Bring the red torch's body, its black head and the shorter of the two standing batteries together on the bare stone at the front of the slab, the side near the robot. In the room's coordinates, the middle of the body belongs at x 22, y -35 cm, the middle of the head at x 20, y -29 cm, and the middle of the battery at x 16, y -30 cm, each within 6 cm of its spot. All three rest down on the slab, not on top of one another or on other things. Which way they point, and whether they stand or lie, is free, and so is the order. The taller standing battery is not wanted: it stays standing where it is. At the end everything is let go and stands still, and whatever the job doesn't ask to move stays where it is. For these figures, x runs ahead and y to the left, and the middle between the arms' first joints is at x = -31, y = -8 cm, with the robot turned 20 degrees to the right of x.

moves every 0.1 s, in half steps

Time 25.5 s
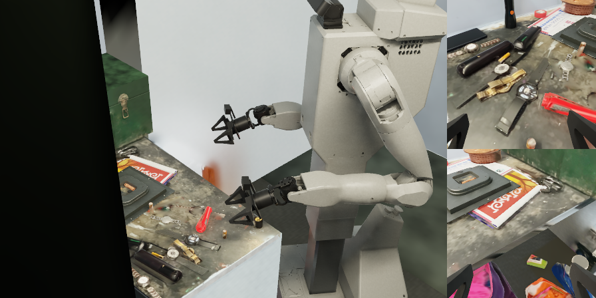C534 R489794704408537488488502599089e647784717 L502793584407536490489500599089e660783606

R499502474502492496471 L514506505497508494471
R498510443505484492471 L523508514495518489471
R493510425509478489483 L530510517493524485483
R491510427509476489500 L531508513493524485500
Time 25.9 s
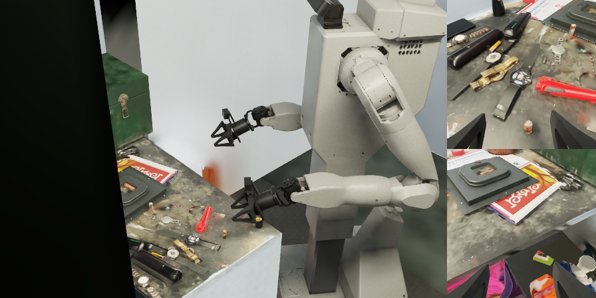C534 R488795694412542479477499597059e643785720 L506796586410544499500503600059e663781598

R491510431511476489500 L527504515493524485500
R493512431511476489500 L527504515493524487500
R493514427511474487500 L524504517493524487500
R493512429511472487500 L525506515493524485500
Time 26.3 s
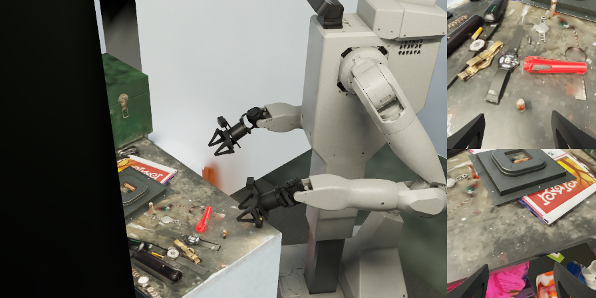C534 R488797679420551467460495591059e634788726 L512798588416554510516506598060e666778585

R491510431513472487500 L525506515493524485500
R488510435513472487500 L523502514493524487500
R489510433513472487500 L524504517493524485500
R489510433513472487500 L524506517493524485500
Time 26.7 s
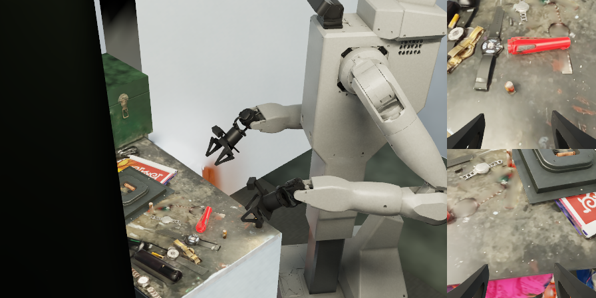C534 R487799664433561457441493581059e619790732 L516800589425563520532508594060e665774572

R489508433513472487500 L523504514493524487500
R487508432513472487500 L522506516493524485500
R485508434513472489500 L524508519493524485500
R487508430511476487500 L522506518493524485500
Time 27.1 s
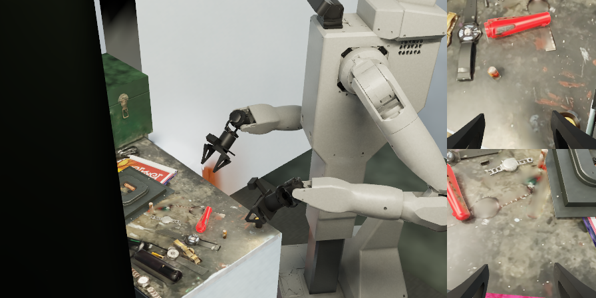C534 R484800654445568452427489568059e606792729 L522803592436572527547508588060e663769558

R501514408510472481500e476514339 L522506516493524487500e474464417
R501516394512466477500e451506364 L520504516493524487500e468462416
R491510395512466481500e428500396 L522506516493526485500
R484504400512470485500e415496429 L522508516493524485500
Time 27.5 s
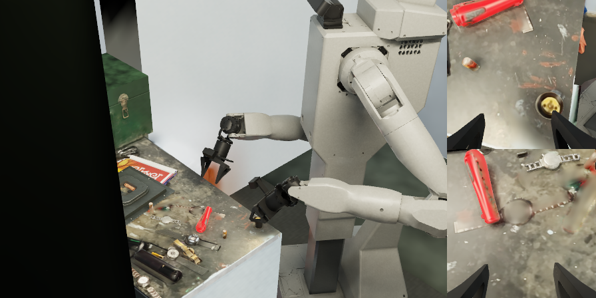C534 R485804639465579449414494551059e599793710 L527805594449580533560505579060e658763545

R486498436505482492500 L511502511497516494500
R490504457503488494500 L509504511497514494500
R495518465507488493500e475494465 L513508513497514492500
R498522458507486493500e477494453 L513508513497516492500
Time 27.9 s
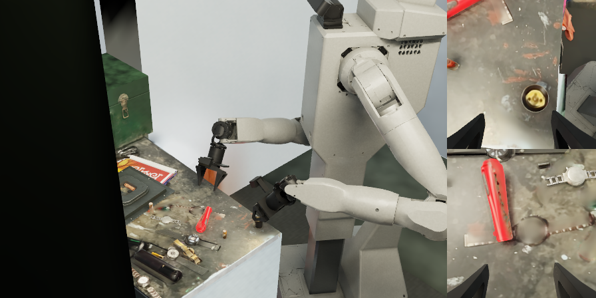C534 R483806631474583450409496542059e590792705 L530807597458583537568502573060e654760538

R498504462500492496500 L506502505496510496500e477480466
R501504468500492496500 L503502506496508496500e477482470
R498512476502494496500e495494465 L507504511498508496500
R496516479504494496500e498494460 L507504511500508496500
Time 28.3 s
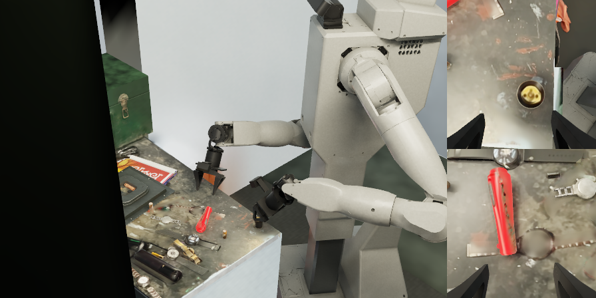C534 R482806626477584450407497537059e587791699 L531808597463585536572502570060e650757533

R501508474500494496500 L505504509500506496500
R507508471498494496500 L505502511498506498500
R502510478500494498500 L505502511498506498500e478484476
R500510482502494498500e499496474 L505502509500508498500e479482474
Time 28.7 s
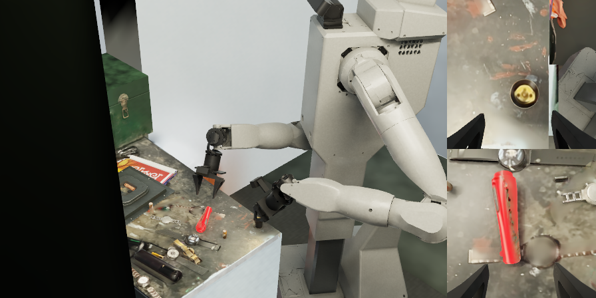C534 R483808623481585450406499534059e587791696 L532809599465586537574501568060e648756531

R500508482e499494472 L503500506500508498500
R504504480
R505502488 L498498504
R505504494 L501498506
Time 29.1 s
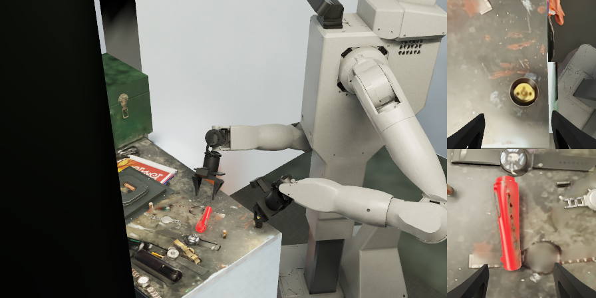C534 R482808621482585450406499533059e587790692 L532809598468587537575500566060e646754528

R505506494 L501498506
R503506494 L499498506
R505506494 L500498504
R502504496
hold
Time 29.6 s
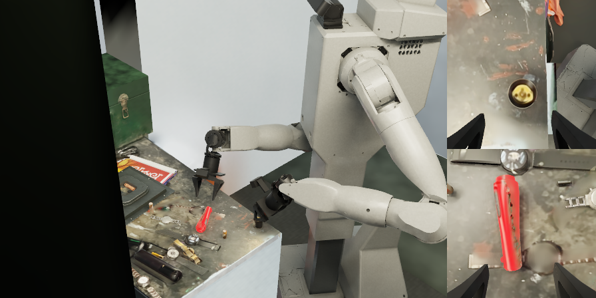C534 R482809621482585451406499533059e586790692 L532809599468587537576500565060e646754529

hold
R502508476507496493500 L497516508
R503514454514490485500 L494532518
R495522447520488482500 L488542519
R482526456522490484500 L484540517
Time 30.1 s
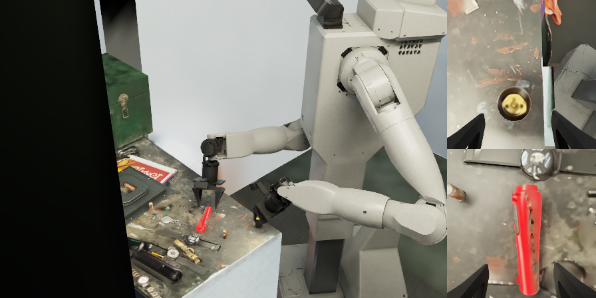C534 R484813612495591458404507526059e579788690 L532815602469587538576499565060e645757531

R483538470513496491500 L483534510
R490544477506500497500 L485530509
R504540482 L489524507e484508502
R509536487 L491520505e484504498
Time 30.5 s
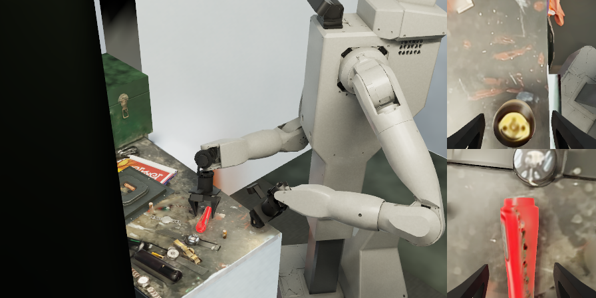C534 R482821608497593463404508525059e574786686 L530821605468587538576500565060e643761533

R503516494498500498460 L494508501500498500460
R500504498498500500460 L494502495498498500460
R498498500500500500460 L496500498498500500460
R500498500500500500470 L498500500500500500466
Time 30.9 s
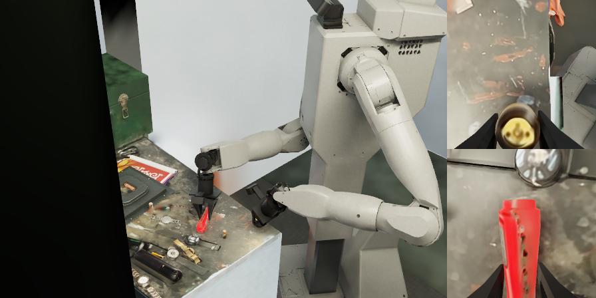C534 R482822608498593462404508525031e574786685 L529822605468587538576500565035e642761533

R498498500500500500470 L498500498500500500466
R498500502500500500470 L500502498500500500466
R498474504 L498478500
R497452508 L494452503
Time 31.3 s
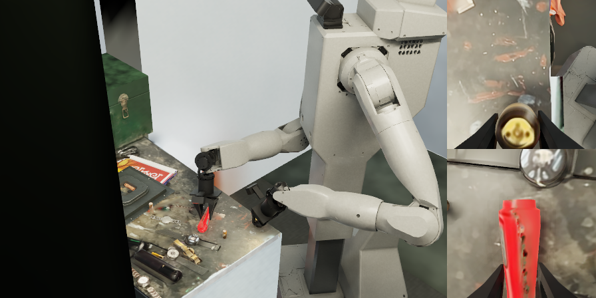C534 R484820607500592461404511524027e574786686 L529820605468587537575500566035e641761533

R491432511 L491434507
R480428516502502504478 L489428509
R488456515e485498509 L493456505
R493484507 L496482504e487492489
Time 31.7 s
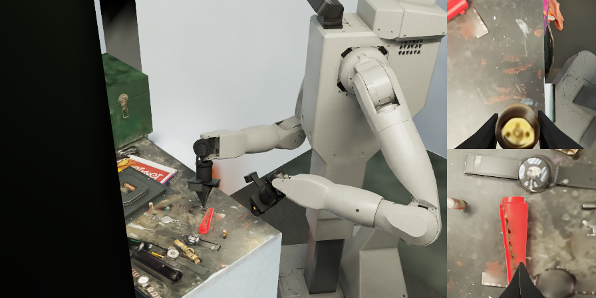C534 R482809609498592462404509525000e570785688 L527809606467587538575500566035e639759531

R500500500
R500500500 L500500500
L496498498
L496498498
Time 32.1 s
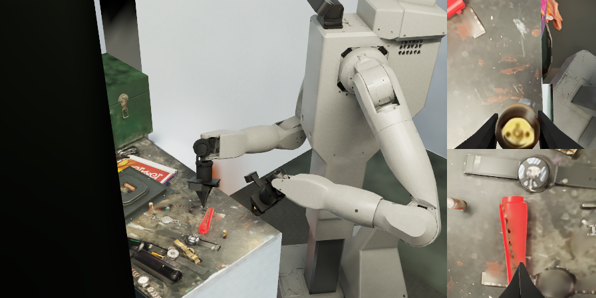C534 R482809609499592462404509525000e570785688 L528809606468587538576500565035e638759530

hold
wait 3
R502504500500500502540
R504508498502498502540
R508516497504498502540
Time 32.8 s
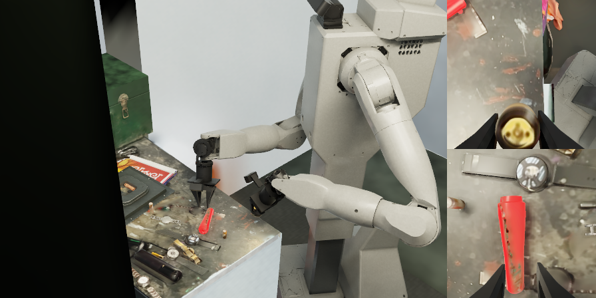C534 R481809609498593462403508525035e570785688 L527809606468587538576500565035e638759530

R510520497504498502527
R513526495504496502514
R513530493506496503506
R511532491506494503500
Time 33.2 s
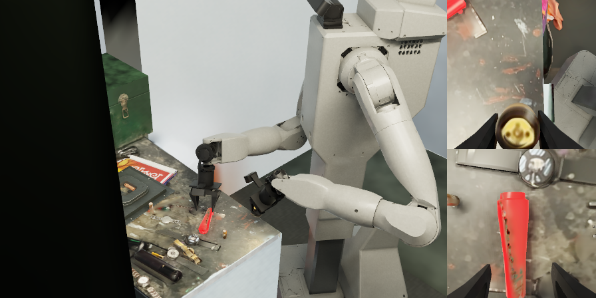C534 R483813609496594465403505523055e572785688 L527809606468587538576500565035e638759530

R509532489506494505500
R507536489e518500480
R507538489e521500476
R509532487
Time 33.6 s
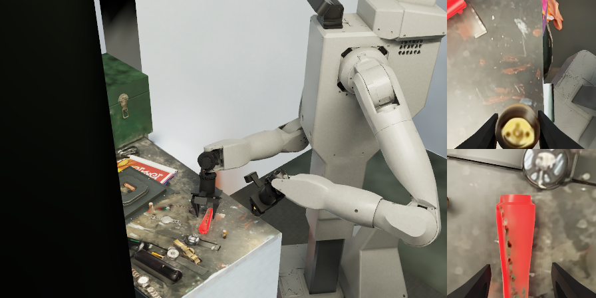C534 R483821607495595468402502521055e574786685 L527809606468587538576500565035e638759530

R505524490
R500512496500500498460
R502504496500500498460
R502500496498500500460
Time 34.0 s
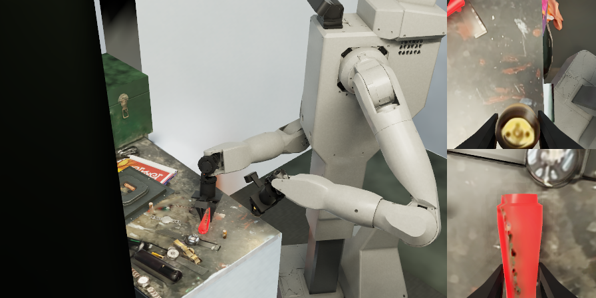C534 R484824607496595469402502521031e575785684 L527809606468587538576500565035e638759530

R500498498498500500470
R502498496498500500470
R500498496498500500470
R500476500
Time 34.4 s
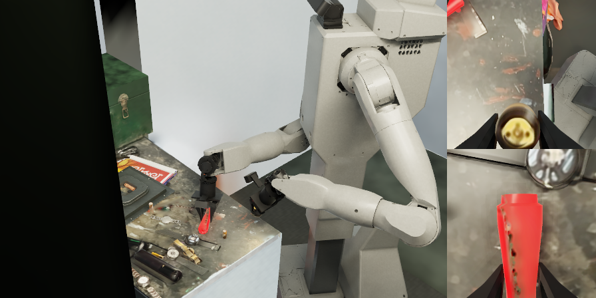C534 R484823607496595468402503521031e575785684 L527809606468587538576500565035e638759530

R497454506
R495434512
R484426517
R487454513
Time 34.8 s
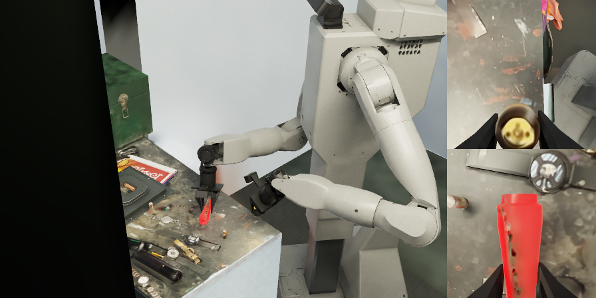C534 R485813607498594467402505520031e572785686 L527809606468587538576500565035e638759530

R491484509
R498500504
R504508504
R502506504
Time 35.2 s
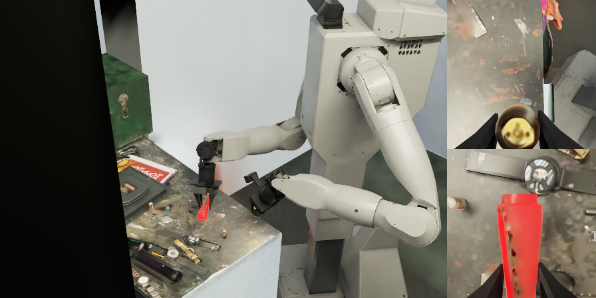C534 R483810607496594466402503520031e570785687 L527809606468587538576500565035e638759530

R502504504
R500504502
hold
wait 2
R491500525
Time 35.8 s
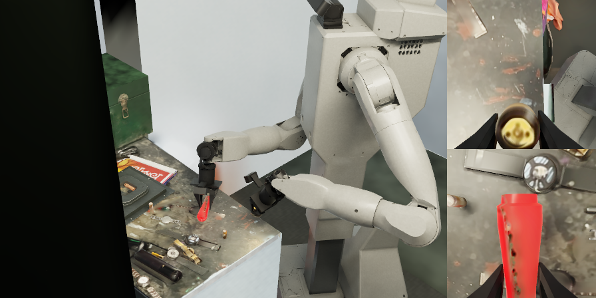C534 R483810608496594467402503521031e570785688 L527809606468587538576500565035e638759530

R483500551
R473500572502498500490
R468500577
R473498572
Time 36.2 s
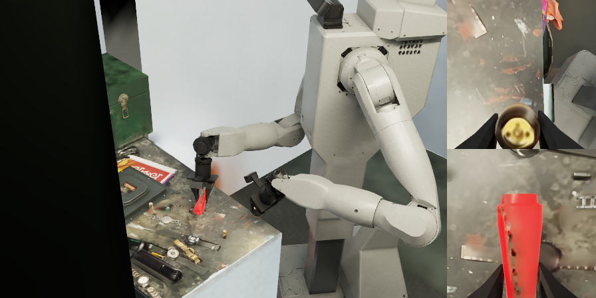C534 R479812621496595469402503520031e569786695 L527809606468587538576500565035e638758529

R473494570498498500490 Le491488485
R473494570 Le490484483
R471496571500496502490
R471494571
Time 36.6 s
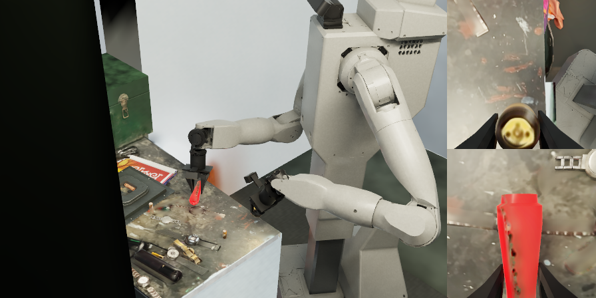C534 R475812632497595468402503519031e568787701 L527809605468587537576500565035e637757527

R471492569
R471492571
R471494571500498500490 Le488484483
R473494570 L485500511e469492485
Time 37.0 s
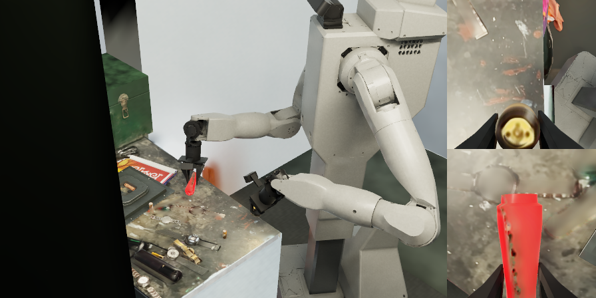C534 R470811647497595469402503517031e566786710 L527810607468587538576499565035e635757527

R471494569498496500490 L472498517500504500490
R471500569 L452494517
R471506571e480490560 L451492525500502504490
R475522564e484490561 L453496527500504502490
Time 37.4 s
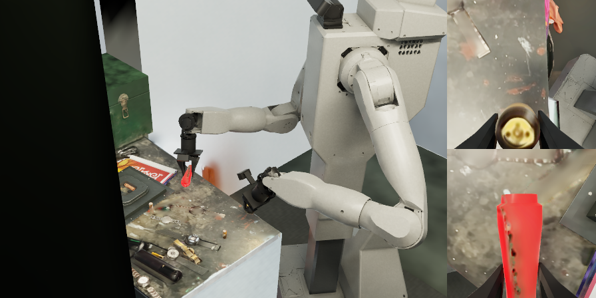C534 R465812660498594467401504516031e563785717 L521810612469586539577499563035e626758526

R475534566502498500490 L453494527e414484477
R482544542 L444492518498504502490e412482479
R495546514 L440490518496504504490e411484485
R502536498e500498518 L439492524498506504490e410490493
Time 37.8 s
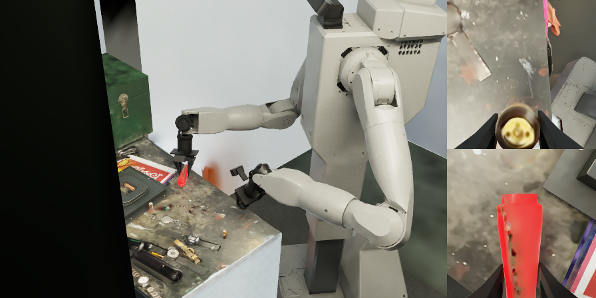C534 R461820667497595468401502515031e562784723 L515810616470587540579499561035e613756524

R505528492e498496522 L439494528498506502490e414492499
R502512502500500500520 L437494530498506502490e415496504
R491498511502502502520 L435492530500506504490e417496510
R493494505500500502518 L434490534500506504490e420500514
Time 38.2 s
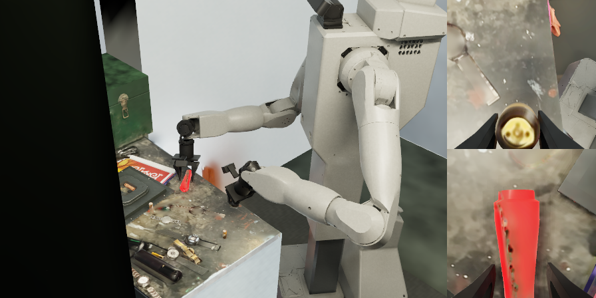C534 R463824667499595468401504514048e563784725 L507810621472587540582500557035e600756524

R496496502 L438490532500506502490e426502517
R496496502e490492519 L442490532
R496496502e488492523 L449492529500504502490
R497470510 L453494527500506502490
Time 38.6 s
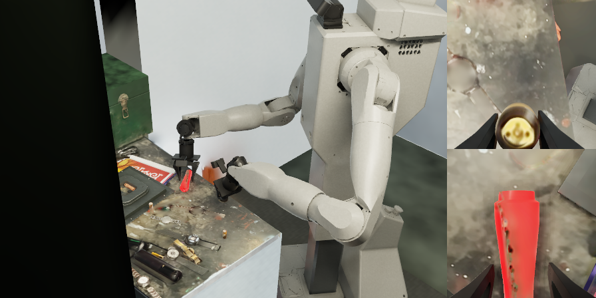C534 R463823667499595468401503514049e562783728 L497810627473587542584500554035e588756528

R497446514 L455496528
R496434520 L453496527500504502490
R489434531496502504500 L457496530500506500490e442490516
R487446547492502503500e490480563 L457498530e438484514
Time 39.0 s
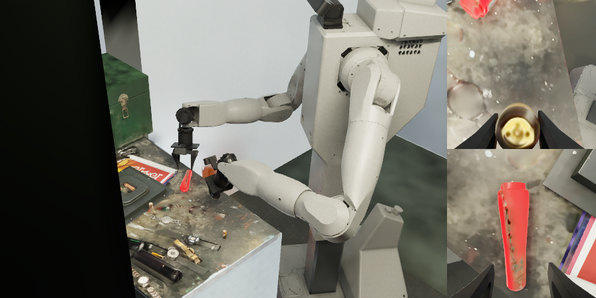C534 R461811671498594465401503515049e560782733 L491811633476587542586499550035e579756532

R491456553487502505500e497480572 L449490527502504502490
R489468565487500505500 L445490525500504504490
R489474567487500505500 L453494529500504502490
R496486562486500503500 L459502532500504502490
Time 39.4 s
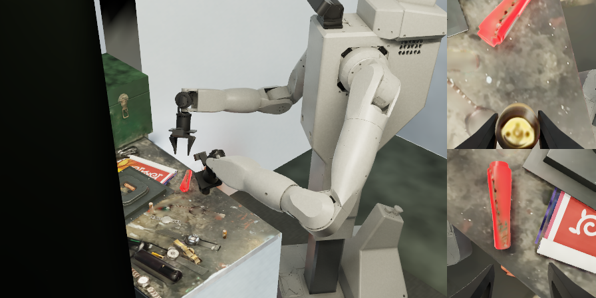C534 R458803684494590457401501516049e560779743 L481809637476587543588500548035e569754536

R498490558484500502500e516486562 L461504532500506500490e446484521
R496490560484500502500e513480568 L461512528e446478519
R493488574488500503500 L453508525500504502490
R493492548494502503500 L462498514
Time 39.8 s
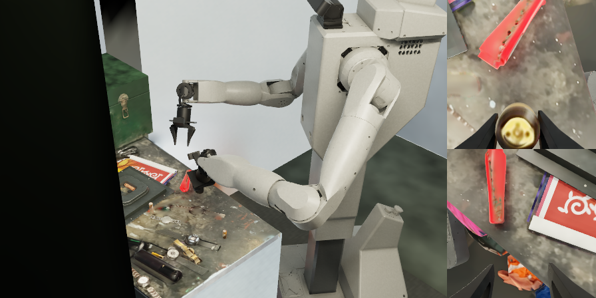C534 R456800696491585448401499516049e563776752 L474812642478587544589500545035e561752540

R497498532494500501500 L477508512
R502500522492498499500e504482541 L487520513
R501496530490500499500e505478549 L489530509e477488508
R496498536 L495518508e478482502
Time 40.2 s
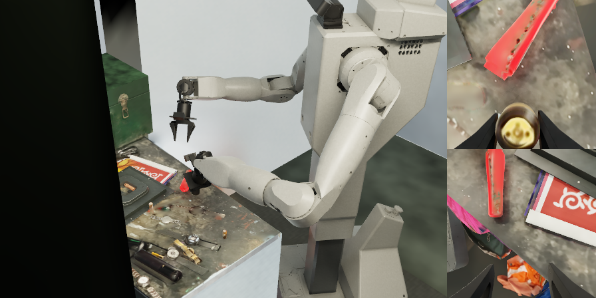C534 R456799699491582444401500515049e564775757 L472815644478587544590500545035e558752542

R496500518 L491510505
R502502496 L480504500
R505504488e498490518 L490516501
R503502490e498486522 L500516502
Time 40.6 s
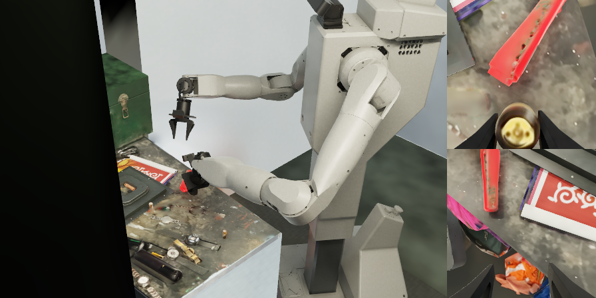C534 R455798702490582444401499517049e564773760 L470816645477587544590501544035e556751543

R504504496 L502516502e488488497
R497496506 L502518500e488484497
R498496500 L500516496
L488504497
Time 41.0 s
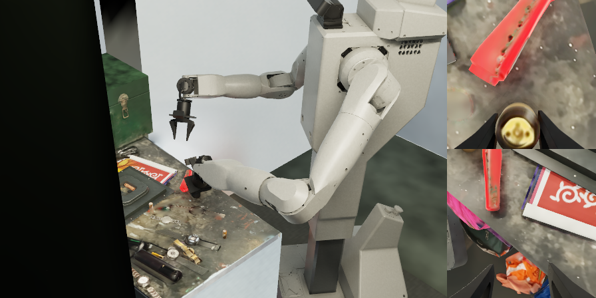C534 R456799702490582444401499516049e564772761 L472821646479587544590499544035e554750543

Re496488518 L490508497
Re496490516 L498508498500500500518
L500504500500500500518e494492497
L500502500500500500517
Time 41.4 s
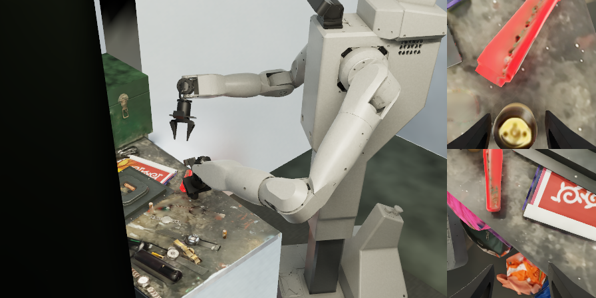C534 R456799702491582444401500516049e563771763 L471822645479587544590500543050e554749543

hold
hold
hold
hold
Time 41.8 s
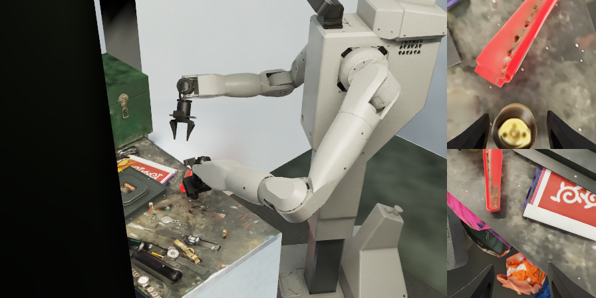C534 R456799702491582444401500516049e563771763 L471822645478587544590500544052e553749543

hold
hold
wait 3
L505476492
L507450487
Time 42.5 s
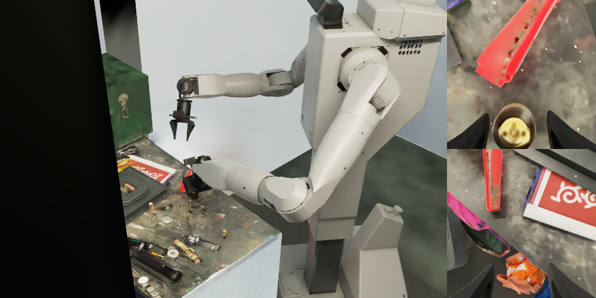C534 R456799702491582444401500516049e563771764 L472820645479587544590500544052e554748541

L515438471500500500489
L514438457500498502489
L524456442500496500493
L532470437e532456441
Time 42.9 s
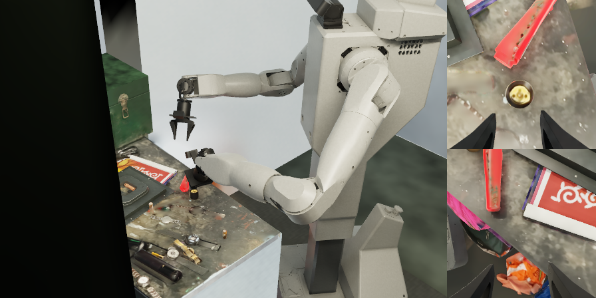C534 R456799702491582444401500516049e563771764 L474808638477586545589501545040e558742533

L537484431498496498500e534454441
L535488429498494500500
L523482430500492502500
L531492431500494500500
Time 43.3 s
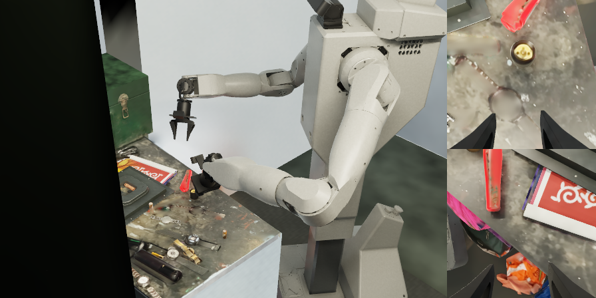C534 R456799702491582444401500516049e563771764 L479805625475586544587501548040e565735523

L541502432498494498500
L545504432498494498500
L541500434500494498500e551462455
L539498432500494500500e551458457
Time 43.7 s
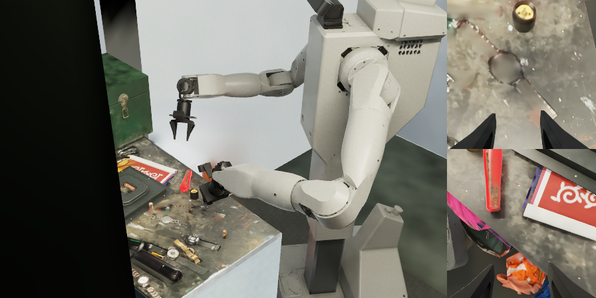C534 R456799702491582444401500516049e563771764 L488806613475587543586499552040e575730515

L535496427498494500500
L529488429500494502500
L533494431500494500500
L537498431498494498500
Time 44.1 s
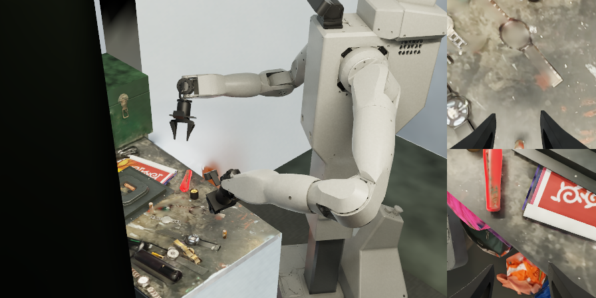C534 R456799702491582444401500516049e563771764 L492804600471587541583501555040e585723509

L528502459
L524504464
L523504468502498500500
L526506464
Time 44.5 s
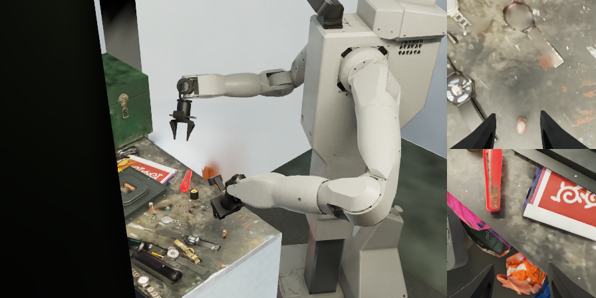C534 R456799702491582444401500516049e563771764 L496803593471586541582501557040e591719506

L521508468
L516510480
L512512485500498500500
L512514485
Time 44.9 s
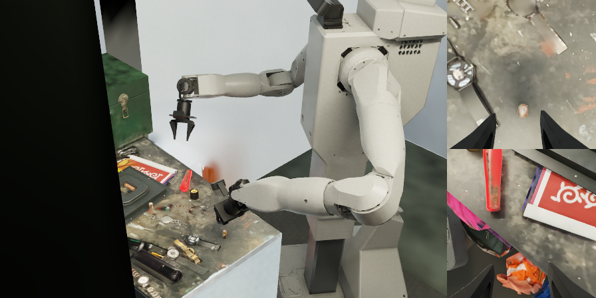C534 R456799702491582444401500516049e563771764 L498805589470586541582501558040e594717504

L514514485
L512514485
L509512487
L509512487
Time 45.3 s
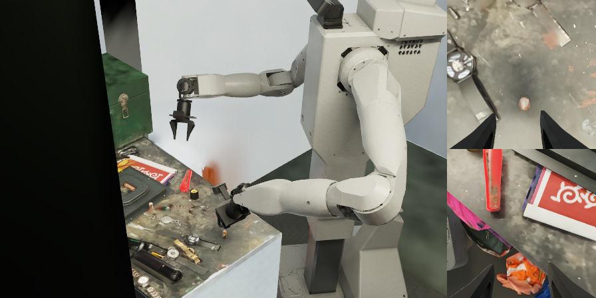C534 R456799702491582444401500516049e563771764 L499807586470586541581501558040e596717504

L511510489
L509508491
L506506497
L504504498
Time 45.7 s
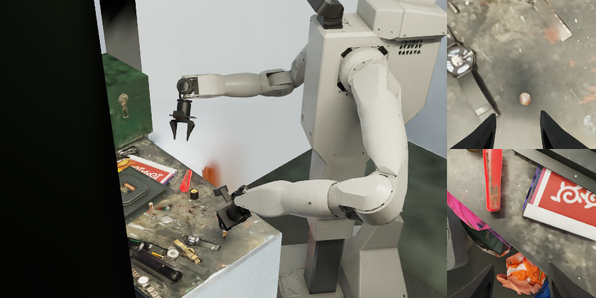C534 R456799702491582444401500516049e563771764 L500807585470586540581501558040e597716504

L504502500
L504504500
L504504500
L504502500
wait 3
L501524506
L503548514
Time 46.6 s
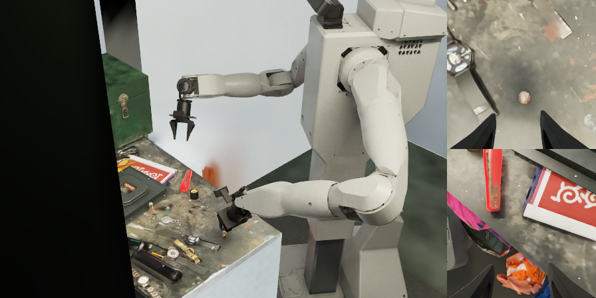C534 R456799702491582444401500516049e563771764 L501810584470587540581501558040e596717504

L500564518
L499562528500500498500
L492544521
L490532517
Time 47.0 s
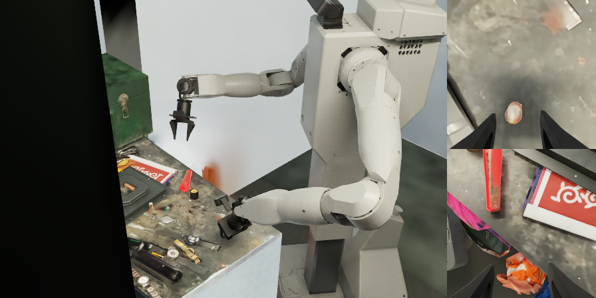C534 R456799702491582444401500516049e563771764 L501820588471587540581500558040e593723506

L491514509502500500461
L496506504500500500461
L498500500500500500475
L498498500500500500488
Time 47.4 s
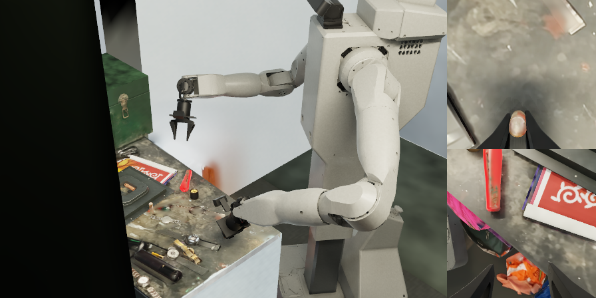C534 R456799702491582444401500516049e563771764 L500822589471587540581500558013e592724507

L498498500500500500488
L498498500500500500488
L498476504
L497452508
L495432512
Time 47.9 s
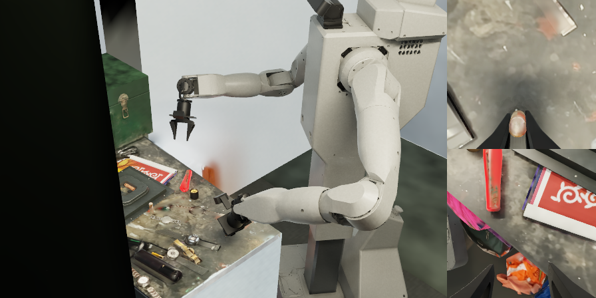C534 R456799702491582444401500516049e563771764 L501818590472587540581499558013e592723507

L489424511
L493452505e511492495
L500482502e508500499
L506506499
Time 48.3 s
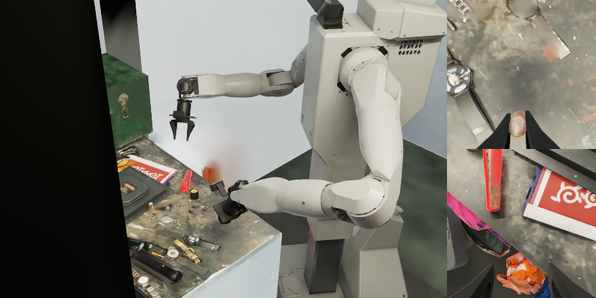C534 R456799702491582444401500516049e563771764 L498808591470586540581501558013e593721506

L516514502
hold
L496498500
hold
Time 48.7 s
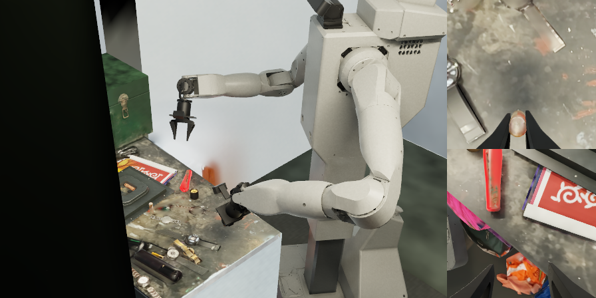C534 R456799702491582444401500516049e563771764 L500810591472587540581500558013e593721506

hold
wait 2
L493500525
L487500551500502500490
L483498573502506502490
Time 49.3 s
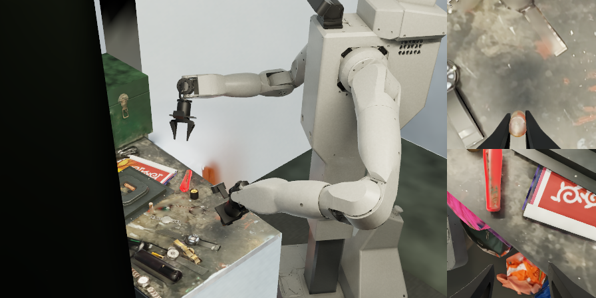C534 R456799702491582444401500516049e563771764 L499811595472588539581500558013e591724507

L482494583504508502490
L480496578502506500490
L480496576500506500490
L480496578500506502490
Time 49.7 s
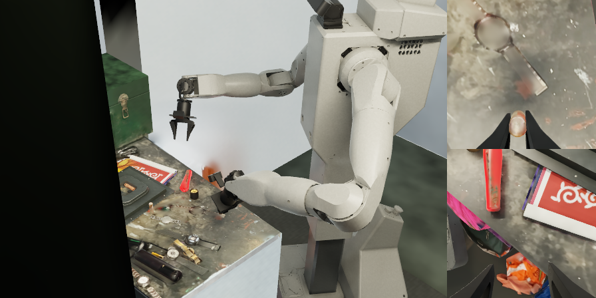C534 R456799702491582444401500516049e563771764 L496811608474587541583499555013e583729512

L478496576502506502490
L480496576502508500490
L478496574502508500490
L478496576500506502490
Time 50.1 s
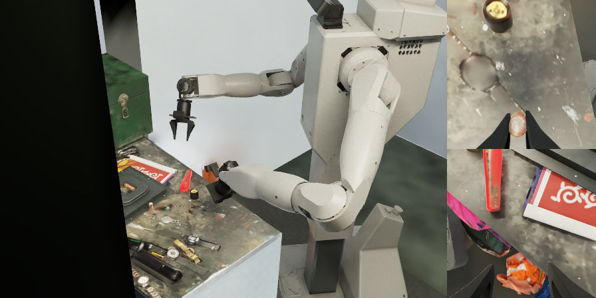C534 R456799702491582444401500516049e563771764 L492810623475587542586500552013e573736519

L480498574500506502490
L482498577502508500490e444512541
L480496576502508500490e440506540
L474492574
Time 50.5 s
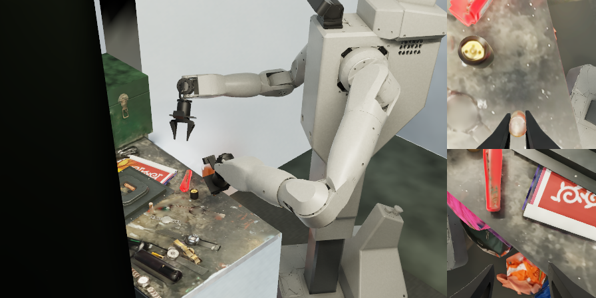C534 R456799702491582444401500516049e563771764 L489811636478587543588499548013e563739527

L472488576502506504490
L480500576502506502490
L483510573500506500490e445504549
L491510547e455490530
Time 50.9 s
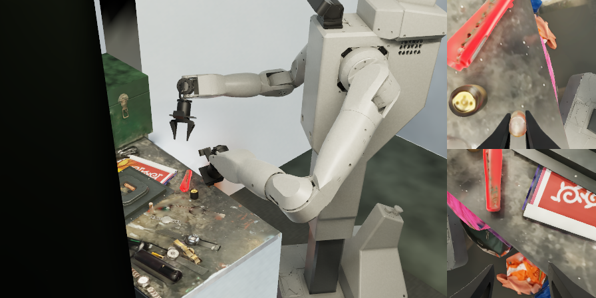C534 R456799702491582444401500516049e563771764 L485812648478587544589500546013e556742535

L488510535
L479512528502502504490
L483526524
L496518522
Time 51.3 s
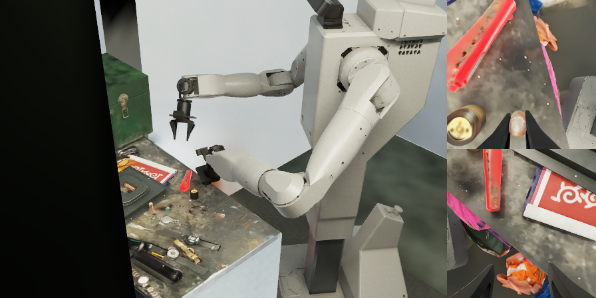C534 R456799702491582444401500516049e563771764 L482815653478587544589500545013e551742539

L500514516e485494511
L501518508e487492507
L498520502
L488508503
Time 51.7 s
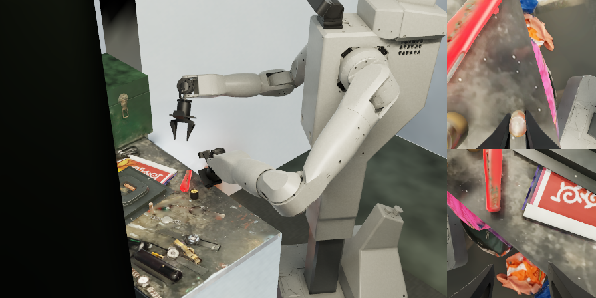C534 R456799702491582444401500516049e563771764 L484820655479587544590499544013e549742541

L494510503
L499512506
L500514504
L500512502
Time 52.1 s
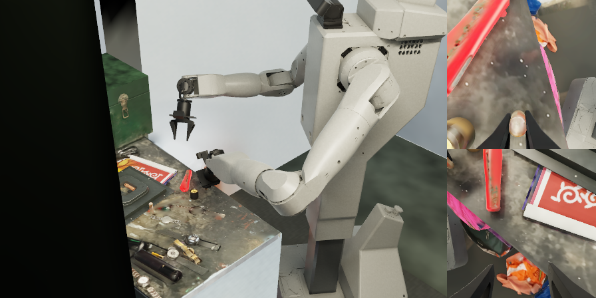C534 R456799702491582444401500516049e563771764 L482821655478587545590500544013e549743542

L502508502500502500520
L502504502500502500520
L500500504500500502518
hold
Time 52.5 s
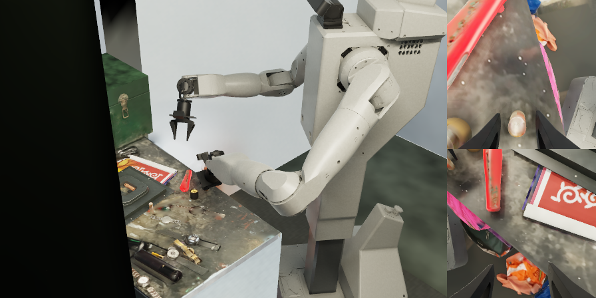C534 R456799702491582444401500516049e563771764 L483822655478587544590500544032e549743542

hold
hold
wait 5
L503474492
L507448487
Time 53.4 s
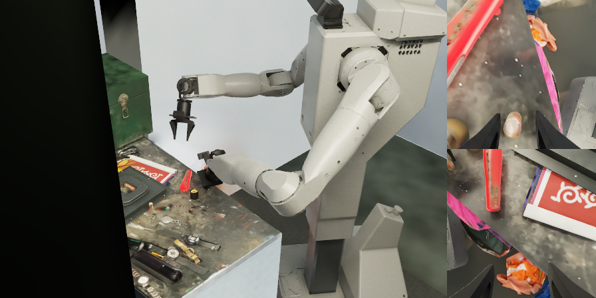C534 R456799702491582444401500516049e563771764 L484822656478587544590500544032e549743542

L510432477
L504430462
L507436454
L515440451
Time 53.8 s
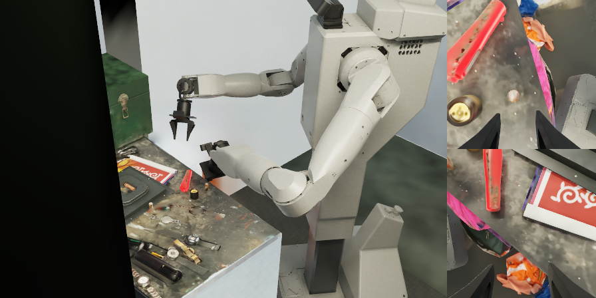C534 R456799702491582444401500516049e563771764 L487808651478587545590500543032e552737534

L518448445
L520452442e525448448
L510472459e514462465
L496484479
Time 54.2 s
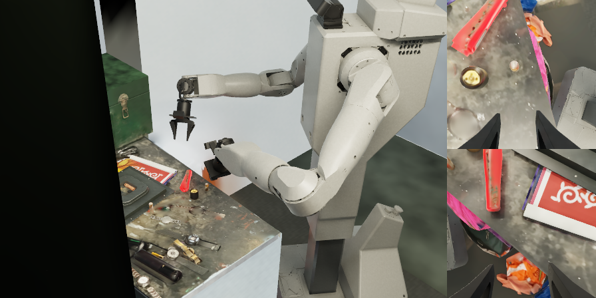C534 R456799702491582444401500516049e563771764 L490800642478587544590500544032e556730526

L490494497
hold
hold
hold
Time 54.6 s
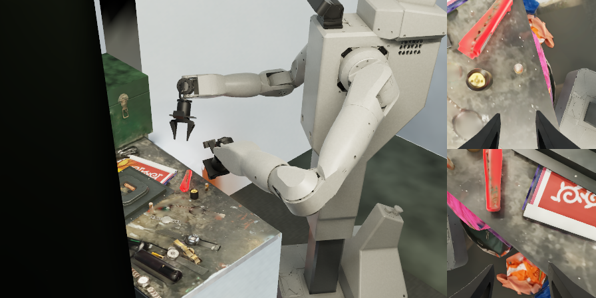C534 R456799702491582444401500516049e563771764 L490800642478587545590501544032e556730526

hold
hold
hold
hold
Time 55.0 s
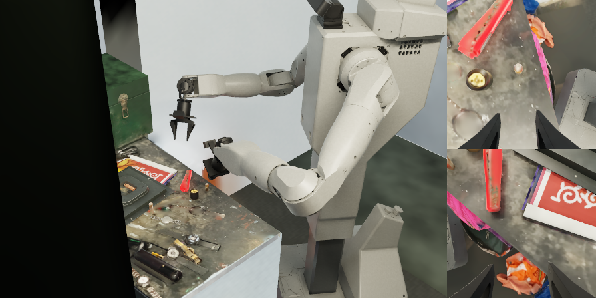C534 R456799702491582444401500516049e563771764 L490800642478587545590500544032e556730526

hold
hold
hold
hold
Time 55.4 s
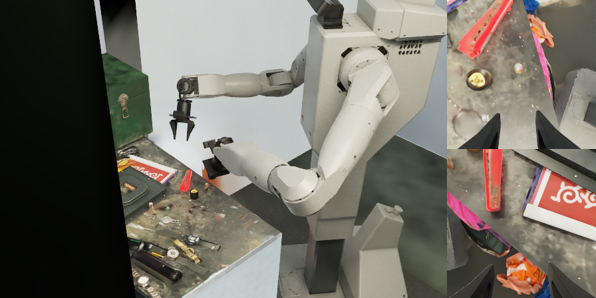C534 R456799702491582444401500516049e563771764 L490800642478587545590501544032e556730526

hold
hold
hold
hold
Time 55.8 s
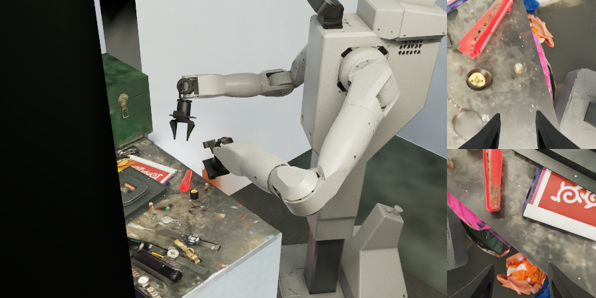C534 R456799702491582444401500516049e563771764 L490800642478587545590501544032e556730526

done
